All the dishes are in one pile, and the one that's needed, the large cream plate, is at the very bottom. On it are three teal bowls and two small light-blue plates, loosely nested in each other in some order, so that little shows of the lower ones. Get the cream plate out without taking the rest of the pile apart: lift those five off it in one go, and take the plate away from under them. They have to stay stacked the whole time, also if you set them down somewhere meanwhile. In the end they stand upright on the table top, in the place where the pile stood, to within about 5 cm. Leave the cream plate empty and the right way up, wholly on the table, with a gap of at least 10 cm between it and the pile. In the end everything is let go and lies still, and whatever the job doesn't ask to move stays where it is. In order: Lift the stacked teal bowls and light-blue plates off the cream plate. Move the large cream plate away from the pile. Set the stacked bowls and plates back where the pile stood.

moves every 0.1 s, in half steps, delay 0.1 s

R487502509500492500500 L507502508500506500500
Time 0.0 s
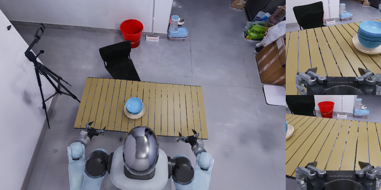C562 R581820341483557581598502519104e562782197 L420818355529557577593503463103e417785210

R472502520500486498500 L515504517498514500500
R462504529500480498500e577492516 L522504524498520502500e420492532
R454504532498478498500e590488523 L522504528498522502500e413488537
R456510530496476496500 L522508526498522502500
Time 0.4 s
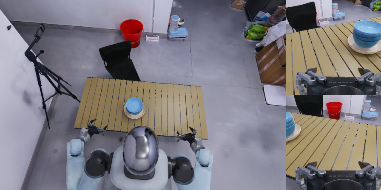C562 R574820347474557578595501531104e572783200 L425818359538558572588503452103e406785215

R454506532498476498500 L524508526498522502500
R456506534498478498500 L524506528498524502500
R456506532498478498500e578496548 L524506528498524500500e424484556
R454504532500476498500e582490554 L522506528498522500500e424478558
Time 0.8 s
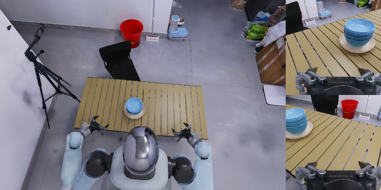C562 R564821353462559572588500547104e587783209 L430819364549559564578503438103e392784225

R456508532500476498500 L520510527498522502500
R456506534498478498500 L522508528498522502500
R456504534498478498500 L522506528498522502500
R456504534498476498500e572486577 L522504528500522502500e441472569
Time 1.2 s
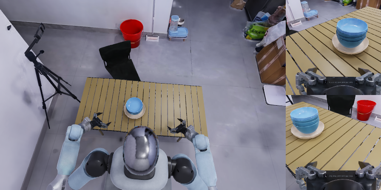C562 R555821360451560564579499561104e601782222 L435821369557561555567503426103e380780238

R456506534498476498500e573478581 L520506528498522502500e442466573
R461508535500478496500 L518510529496522502500
R458506533500478498500 L520508530498522502500
R456506534498476498500e545486589 L520508530500522502500
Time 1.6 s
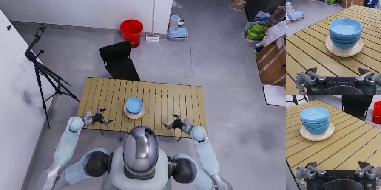C562 R545822366442561554568499574104e613780238 L440822374565562544554503416103e370775253

R459504535498476496500e543482593 L522506528498522502500
R461506537500478496500 L520506528498522502500e470470581
R459504535500478498500 L520504530498522502500e478474580
R459504535500478498500 L518508529498522504500
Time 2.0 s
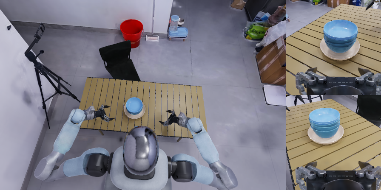C562 R536823372435563543554499584104e618779256 L445823379571563532539503408103e366772269

R457502538500478498500e503504590 L520506530498522502500
R457504538498478498500e499502590 L521502532498520502500
R461504537498478498500 L521502534500520502500
R459504539500478498500 L523502534500522500500
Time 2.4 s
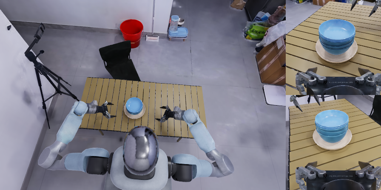C562 R526824378429564531539499592104e617781273 L450824384574565519524502403103e367774284

R459504537500478498500 L521502534498522500500
R459504537500478498500 L521502534498520502500
R461504537500480498500 L521502532500518502500
R476502526498488498500 L512500521500512500500e508486546
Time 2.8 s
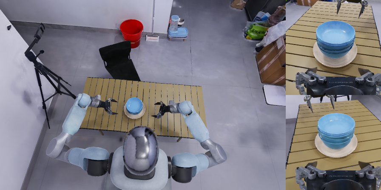C562 R517825385426565519524499597104e612784288 L455825389575566507508501400103e372777297

R482502522498490498500 L510502519500510500500e501478540
R481504520500488498500 L503506518500510504500
R477502518500488500500 L509502515498510502500
R485502515500492498500 L509500513498510500500
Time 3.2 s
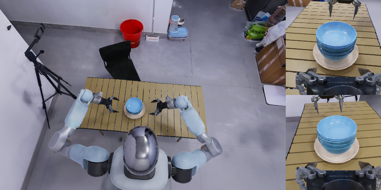C562 R513825388425565512515499599104e608784297 L457826392575566501500501400103e374775305

R493502511e500486522 L505500512e498478522
R493502509500496500500e502484520 L503502510500502500500e491472519
R495504508500494498500 L497504508500504502500
R493502511 L503502508
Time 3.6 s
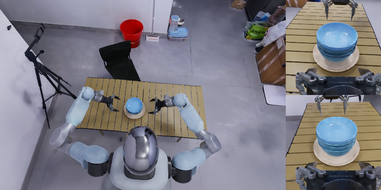C562 R511825390426566509512499599104e607782302 L458826394575566498497500400103e375773310

R491500509500496500500 L505500508500504502500
R492502507498494500500 L504502506500506502500e498478520
R491502509 L507500508e498474522
R495502508 L496504506
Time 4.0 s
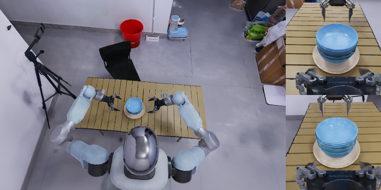C562 R509825391425566506509500600104e606782305 L459826395575566495493500400103e375771312

Re507488508 L496500502
Re508486505
R506502502
hold
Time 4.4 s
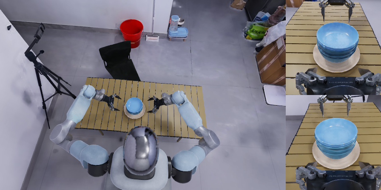C562 R508826391425566506508500600104e606780307 L459826395574567495493500400103e375770313

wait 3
R492508501 L512510499
R482516501 L524518498
R470526500 L538528495
R466534499 L542534493e511504513
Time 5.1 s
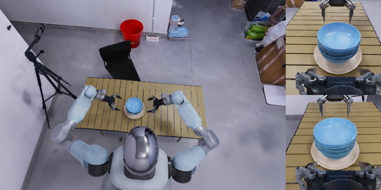C562 R506828392425566507509500600104e604782307 L463829396574567496494501400103e376771314

R466536497 L541534491e511502515
R466536497 L538530493
R466534499 L538528495
R466534499 L534528493
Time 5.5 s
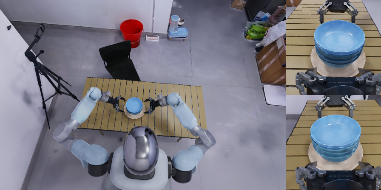C562 R499835393425566507509500600104e600785309 L470834395575567496494501400103e379772316

R472528498 L528528494
R478522496 L524524494
R488512497500498500467 L512516495498502500467
R494506498500498500467 L504510496498502500467
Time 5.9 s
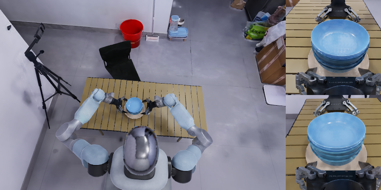C562 R495839392425566506508500600095e597787310 L475838394575566495493501400095e380774317

R498504498500500500475 L500504498498500500475e496488506
R496500500500500500493 L504500498500500500492e494486506
R494492498 L506492496
R494488498 L508488495
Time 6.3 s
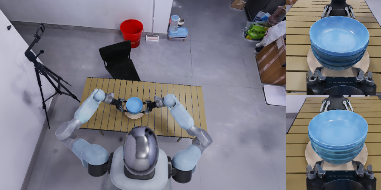C562 R495840392426567506508500600072e597787310 L474839394574567495494500400072e380773318

R494470498 L508472497
R494454500 L508456497
R492440503 L506444500
R492440503 L506442500
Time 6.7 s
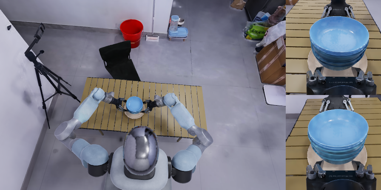C562 R495834392426567506508501600072e598785310 L474833394574568495494500400072e379771318

R494460500 L508462499
R494480500 L508482499
R494492498 L508494495
R494492498 L508496495
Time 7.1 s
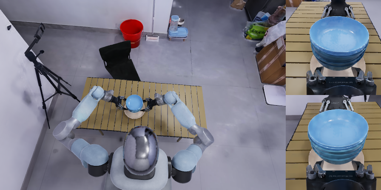C562 R495830393426567506508500600072e599784311 L474829394574567496494500400072e378770318

R494492498 L508496497
R494492498 L506496498
R494492498 L506496498
R494494498 L506498498
R494494498 L506498498
R494494498 L506498498
R494494498 L506498498
R494494498 L506498498
R494494498 L506498498
R494494498 L506498498
R510494497 L522498496
R524494496 L538498495
R542494495 L554498494
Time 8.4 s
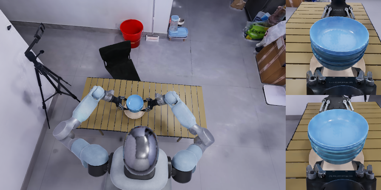C562 R498829392426567506508500600072e601783310 L477829394574567496494500400072e379770319

R546496494 L558500493
R550496494 L562500493
R548496494 L561498491
R550498494 L562498493
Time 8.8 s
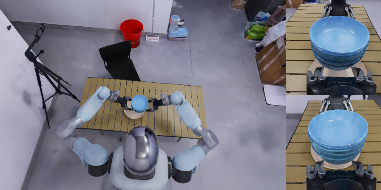C562 R509829392426567506508500600072e606781306 L488829393574567495494500400072e383773321

R550500494 L562498493
R552500494 L562498493
R552500494 L562498493
R550498494 L562498493
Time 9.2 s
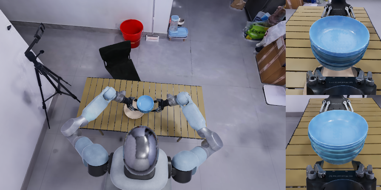C562 R520829391426567506508500600072e610778302 L499829393574567495494500400072e388775325

R550500492 L562498493
R550500494 L562498493
R550500494e523476486 L562496493
R548504494e523474488 L558502493
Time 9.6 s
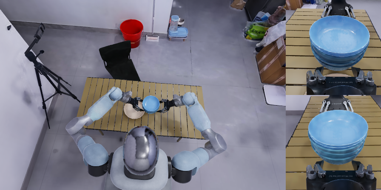C562 R531829390426567506508500600072e614775299 L510829392574567495494500400072e394778328

R546508494 L556506494
R530520496 L540518495
R518528497 L528526496
R506532496 L516530495
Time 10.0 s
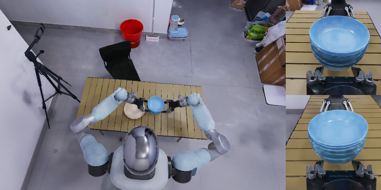C562 R539832389426567507508499600072e617772297 L518832391574567496493501400072e398780330

R498532496 L508530495
R494528498e498498506 L504528498
R494524498e500494506 L506524498
R496516498 L506518498
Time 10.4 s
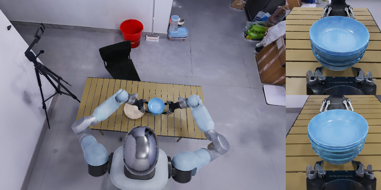C562 R540837389426567506508500600072e616773298 L518837391574567495493500400072e400782330

R496510500 L506514500
R494510500 L506514500
R494512498 L504516498
R494512498 L504516498
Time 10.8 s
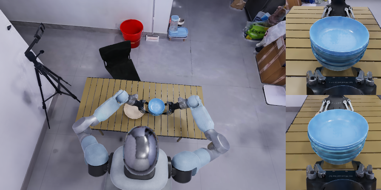C562 R540839389426567506508500600072e616773298 L519839391574567495493500400072e401783330

R496508498500500502529 L500510498500500500528
R498504498500500502529 L498506498500500500528
R502504498500500500521e504488504 L496506500500500500521
R506506500500500498505e506488504 L492508503500500502506
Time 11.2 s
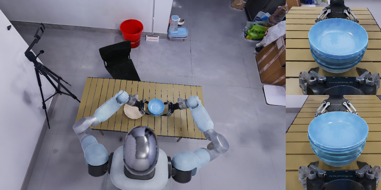C562 R538840389425565506508500600100e616773298 L520839390575566495492501400099e401783329

R508506499 L492510503
R506504500 L490510505
R506506498 L490510505
R504504498 L492508505
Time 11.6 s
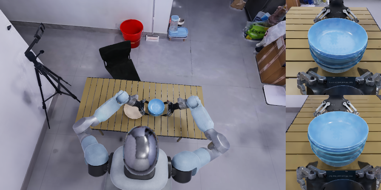C562 R539840389425566506508499600101e616772298 L519840390575566494492500400100e401783329

R504504498 L494506502
L496502502
hold
hold
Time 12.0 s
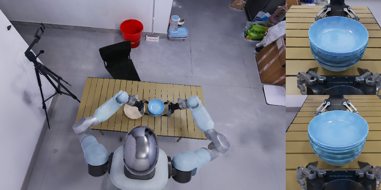C562 R539840389425566506508500600101e617772298 L519840391574567495492500400100e400783329

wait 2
L486488501
L474476502
L464466499
L463464495
L465474487508490501490
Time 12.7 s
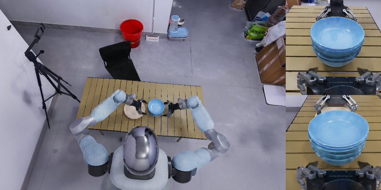C562 R539840389425566506508500600101e617772298 L512836390574567495493500400100e395781326

L472484480514482505490
L477494458517480509480
L478496452519478509485
L478496446521476508477
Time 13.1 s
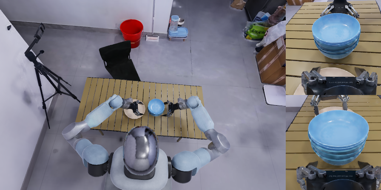C562 R539840389425566506508500600101e617772298 L504835387568571516509513401080e385780316

L476498446521476508484
L478496444519478509477
L478498448517478509485e449434490
L491498459510488505490
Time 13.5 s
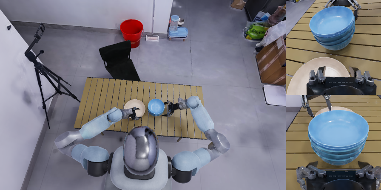C562 R539840389425566506508500600101e617772298 L498835379558571539528528408055e376778305

L485500467511492507485
L486498475512488505486
L488502469511490507491e486452525
L494500472506492506500e494462527
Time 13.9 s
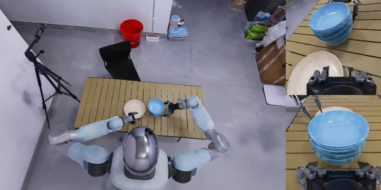C562 R539840389425566506508500600101e617772298 L494836374551571549534536413041e371768308

L494498480506494504489
L495498482504494502489
L495500484504494502492e501486512
L495500486504496504500
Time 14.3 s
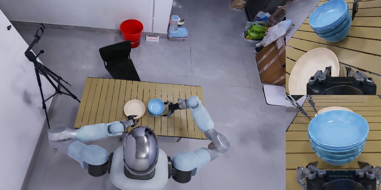C562 R539840389425566506508500600101e617772298 L492835372547569555538541417031e371764311

L497500486504496504500
L497498486504496502500
L501498488
L501500492
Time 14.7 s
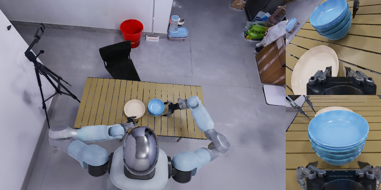C562 R539840389425566506508500600101e617772298 L491835370544569558539544419030e371762313

L500500496e503492512
L502500496e503492512
hold
hold
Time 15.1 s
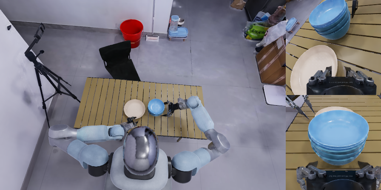C562 R539840389425566506508500600101e617772298 L491835370544569558539544419030e371762313

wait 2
L507510508
L513520517
L516530527
L518534531e529504542
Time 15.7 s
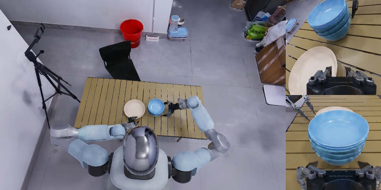C562 R539840389425566506508500600101e617772298 L494838372544568558539543419030e373763316

L510524519e521490540
L503516518502498502487
L507518517502498502487
L507514511500500502473e514490527
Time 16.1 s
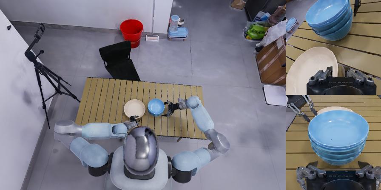C562 R539840389425566506508500600101e617772298 L497842376544568559539544419020e377762322

L498508504498500500480e508476525
L496500504500500500490
L496502500
L496496500
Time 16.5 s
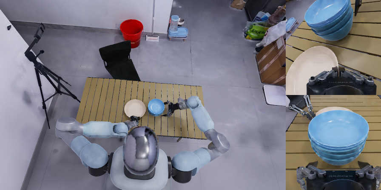C562 R539840389425566506508500600101e617772298 L497843376544568558539544419003e378760325

L496490500e504470520
L492478503e500460522
L492470505
L490470503
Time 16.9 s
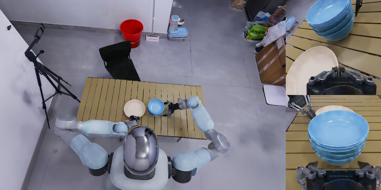C562 R539840389425566506508500600101e617772298 L496840376544569558539543419003e378755327

L490476501
L494484502e499474508
L498490504e503480512
L500496502
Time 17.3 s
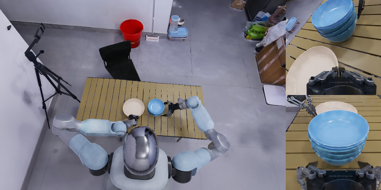C562 R539840389425566506508500600101e617772298 L494837376543569558539543419003e377752327

hold
hold
L482498501
L462498503
L446502506
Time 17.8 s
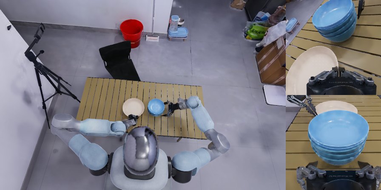C562 R539840389425566506508500600101e617772298 L491837376544569558539543419003e374749325

L444500506
L440500505e467462462
L440500505e469464460
L440498505
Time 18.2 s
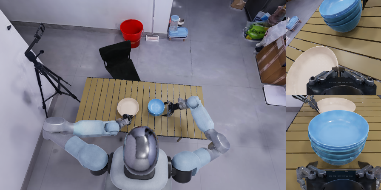C562 R539840389425566506508500600101e617772298 L480837377544569558539543419003e368743316

L440500505
L440500505
L440502507
L439502509
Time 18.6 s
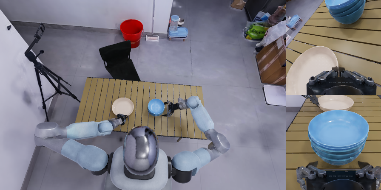C562 R539840389425566506508500600101e617772298 L468837378544569558539543419003e362738306

L439500509
L436500507
L436500507
L437502509
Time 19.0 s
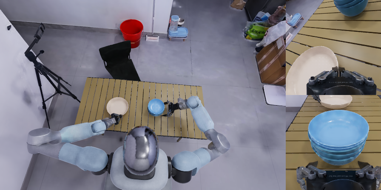C562 R539840389425566506508500600101e617772298 L457836378544569558539543419003e358735296

L439502509
L436502507
L436500507
L437500509
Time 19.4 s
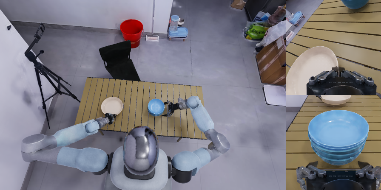C562 R539840389425566506508500600101e617772298 L445837379544569557539543419003e356732286

L437500509
L437500509
L437498511
L439502511
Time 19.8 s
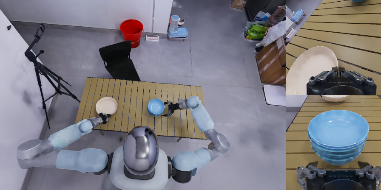C562 R539840389425566506508500600101e617772298 L434837380544569557539543418003e355731279

L439504511
L452516508
L466526507
L484534501
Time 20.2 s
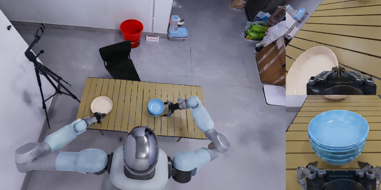C562 R539840389425566506508500600101e617772298 L425839381544568558539544419003e355730277

L490534499
L496520498500500502519
L496510496500500502519
L496502494500500500523
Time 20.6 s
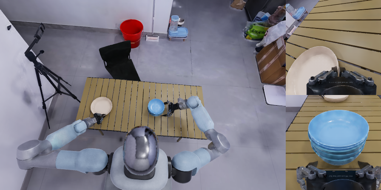C562 R539840389425566506508500600101e617772298 L425843382544568559539544419017e355731279

L494500494498500500513
L487486483498498500512
L480470475500498500507
L478442476502500500540
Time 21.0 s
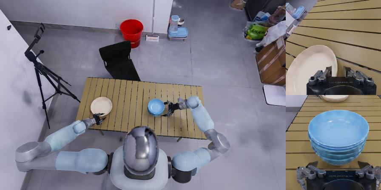C562 R539840389425566506508500600101e617772298 L422841378543569558539544419033e355729274

L482422479502500500540e504466429
L487426489502500500540e506466447
L495450486498500500539
L496474494500500500527
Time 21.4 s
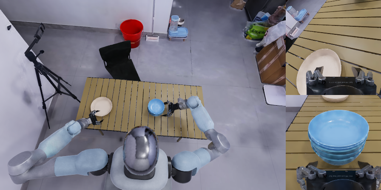C562 R539840389425566506508500600101e617772298 L419827375544569558539544419086e356725263

L500490498500500500514
hold
hold
hold
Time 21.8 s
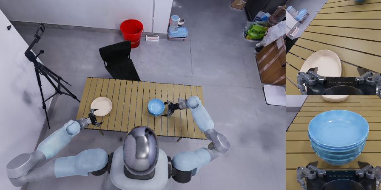C562 R539840389425566506508500600101e617772298 L420826374544569558539544419100e356724262

hold
L502502504e498502506
L515510515496504498500e496510528
L536520527492512497500e493522559
L555528540488516497500e495532587
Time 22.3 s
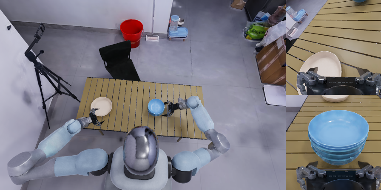C562 R539840389425566506508500600101e617772298 L424828377547570554536540416100e356727268

L574530550486518495500e500540608
L597528557483522493500e510546624
L615524557481524493500e523550637
L633512558481526491500e537548642
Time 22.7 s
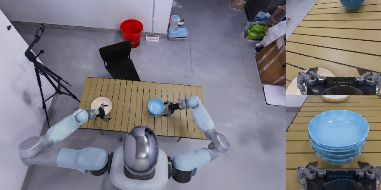C562 R539840389425566506508500600101e617772298 L444834386558573536524528407100e358735291

L646504549481526489500e551546640
L656492542481524489500e565544635
L659484528481524489500e574540625
L656474516483524487500e579534610
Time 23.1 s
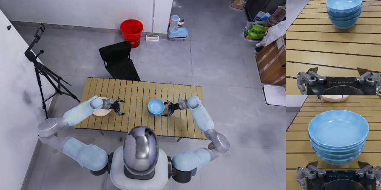C562 R539840389425566506508500600101e617772298 L477833392568572513507511401100e369744318

L639472507485520489500e577528592
L616472501487516491500e570522573
L588476497489514493500e554516552
L550486500494508496500e535510531
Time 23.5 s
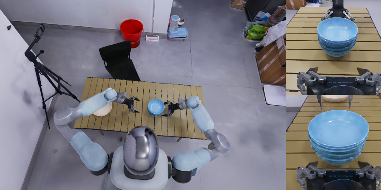C562 R539840389425566506508500600101e617772298 L502827391574567496493501400100e382749333

L518496505e515504513
L500502504
hold
hold
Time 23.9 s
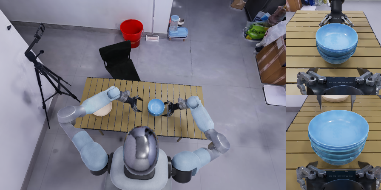C562 R539840389425566506508500600101e617772298 L504826392574567495493500400100e385750337

hold
R500498502 L510510501
L520518498
L530528496
R500496502 L532536495
R500496502 L534538495
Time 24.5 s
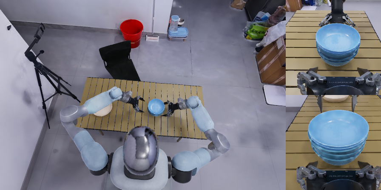C562 R539840389426566506508500600101e617772298 L510830392575566495493501400100e389752339

R498496502 L534536495
L534536495
L534536495
Re504488506 L520526496
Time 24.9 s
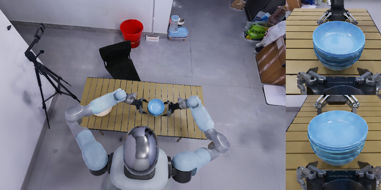C562 R539840389426567506508500600101e617771299 L517836391575566495493501400100e393755341

Re504486506 L514520497
R502498500 L514518501
R500498500500500500470 L512514497500500500470
R500500500500500500470 L504508498500500500470
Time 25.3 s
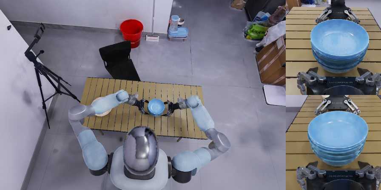C562 R539840389426566506508500600093e617770299 L520839391575566495493500400092e396757342

R500500500500500500478 L498506498500500500478
R494498498500500502493 L504502496500500500493
R494492498 L506494496
R494486498 L506488496
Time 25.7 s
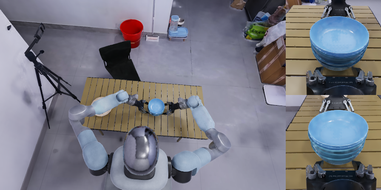C562 R540840389426567507509500600073e618770299 L519840391574567495493500400073e396757342

R494470500 L506472496
R494456500 L506458498
R494466502 L508466499
R494484502 L508482499
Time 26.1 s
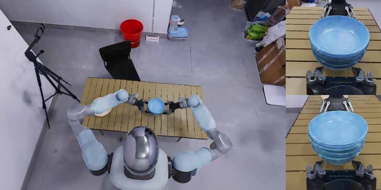C562 R540835389426567507509500600073e619768298 L519835391574567495493500400073e395756342

R494494500 L506492498
R494494500 L506492498
R494494500 L506492498
R494496500 L506494496
R494498498 L506496496
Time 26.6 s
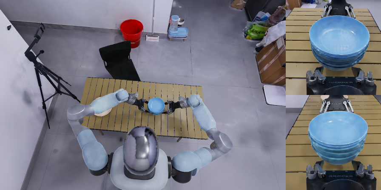C562 R540835389426567507509500600073e618768299 L519835391574567496493500400073e394755342

R496498500 L506496498
R496498500 L506496498
R496498500 L506496498
R496498500 L506496498
R496498500 L506496498
R496498500 L506496498
R496498500 L506496498
R496498500 L506496498
R480498502 L490496499
R464498503 L476496498
R448498504 L458496501
R442498505 L454496502
R438498503 L450498500
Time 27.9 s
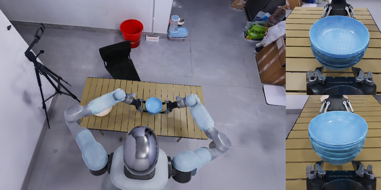C562 R532834390426567507509500600073e617770300 L511835392574567495494500400073e390754339

R438498503 L450498500
R438498503 L450498500
R440498503 L450498500
R440498503 L450500500
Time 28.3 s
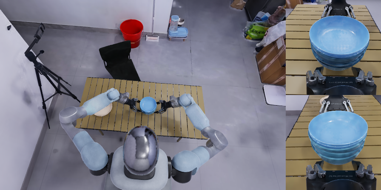C562 R521834391426567507509500600073e613772304 L499835393574567496494500400073e385752335

R438498505 L450500500
R438498505 L450500502
R438498505 L450498502
R440498505e467526519 L450498500
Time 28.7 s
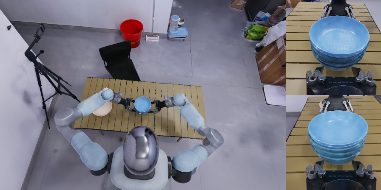C562 R510834391426567506509500600073e609775307 L488835393574567496494500400073e380750331

R438498505e465526519 L450500500
R442500503 L452504500
R450502502 L460506499
R464504501 L474506498
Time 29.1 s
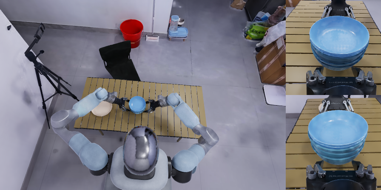C562 R499835392426567507509500600072e604779310 L478835394574567496493501400073e377749328

R474510500 L484514497
R480516500 L490520497
R482518499 L492522495
R486514499 L496516496
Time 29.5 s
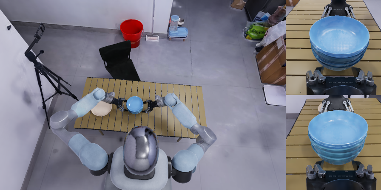C562 R496837392426567507509500600072e602780312 L475837394574567496494501400073e376749327

R492512499 L500514496
R494514498 L504514496
R494516498 L504516496
R494516500 L504516496
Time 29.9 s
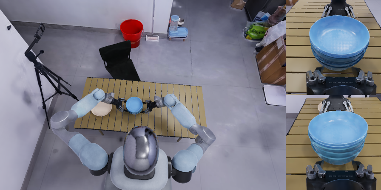C562 R495839392426567507509500600072e601781312 L474839394574567496493501400073e376750327

R496510500 L504512496
R498506498500498500529 L502506496498502500528
R500504498500498500529 L500504496498502500528
R506506500500500500521 L494506500500500500520
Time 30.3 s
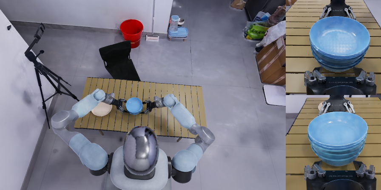C562 R494839392425566506507500600096e600782312 L476840393575566494492500400095e377751328

R510508503500502498506 L488508503500498502506
R510510503 L488508503
R510510503 L488508503
R510508503 L488508503
R510508503 L490508503
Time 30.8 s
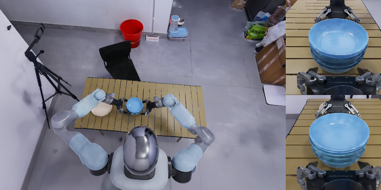C562 R494839392425566506507500600101e600782312 L475840394575566494492500400100e377751328

R506506504 L494506500
R504504502 L496504498
L498504498
hold
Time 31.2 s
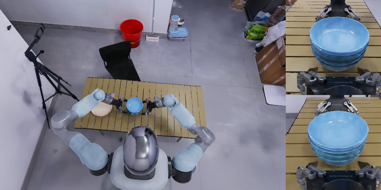C562 R495840392425566506508500600101e601782312 L474840394574567495493500400100e377751328

hold
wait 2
R516484499 L484482501
R534468497 L466466503
R548440498 L450442508
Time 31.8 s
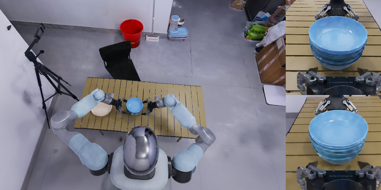C562 R499839392426567506508500600101e603780311 L471838393574567494493499400100e375749326

R550424498 L447426510
R542430501 L457430511
R532446499 L467446509
R514470499 L486470503
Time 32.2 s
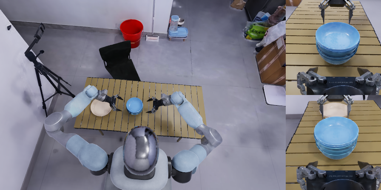C562 R508827391426567506508500600101e609775308 L461827394574567494493500400100e371744322

R502486502 L496486504
R496494498 L502492500
R496494498 L502494500
R496494498 L504494502
R496496498 L502494502
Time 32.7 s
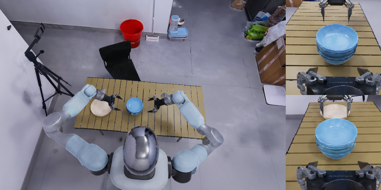C562 R509825391426567506508500600101e610774308 L461826395574567495493500400100e371744321

R498498498 L500496502
hold
hold
hold
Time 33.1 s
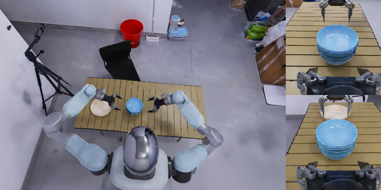C562 R509825391426566506508500600101e610774308 L461825395574567495493500400100e371743321

hold
hold
hold
hold
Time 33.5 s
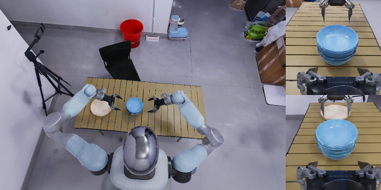C562 R509825391426566506508500600101e610774308 L461825395574567495493500400100e371743321

hold
hold
hold
hold
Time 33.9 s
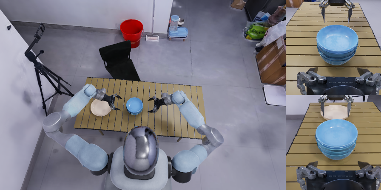C562 R509825391426566506508500600101e610774308 L461825395574567495493500400100e371743321

hold
hold
hold
hold
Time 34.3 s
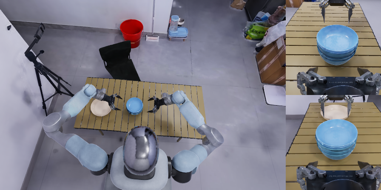C562 R509825391426566506508500600101e610774308 L461825395574567495493500400100e371743321

done
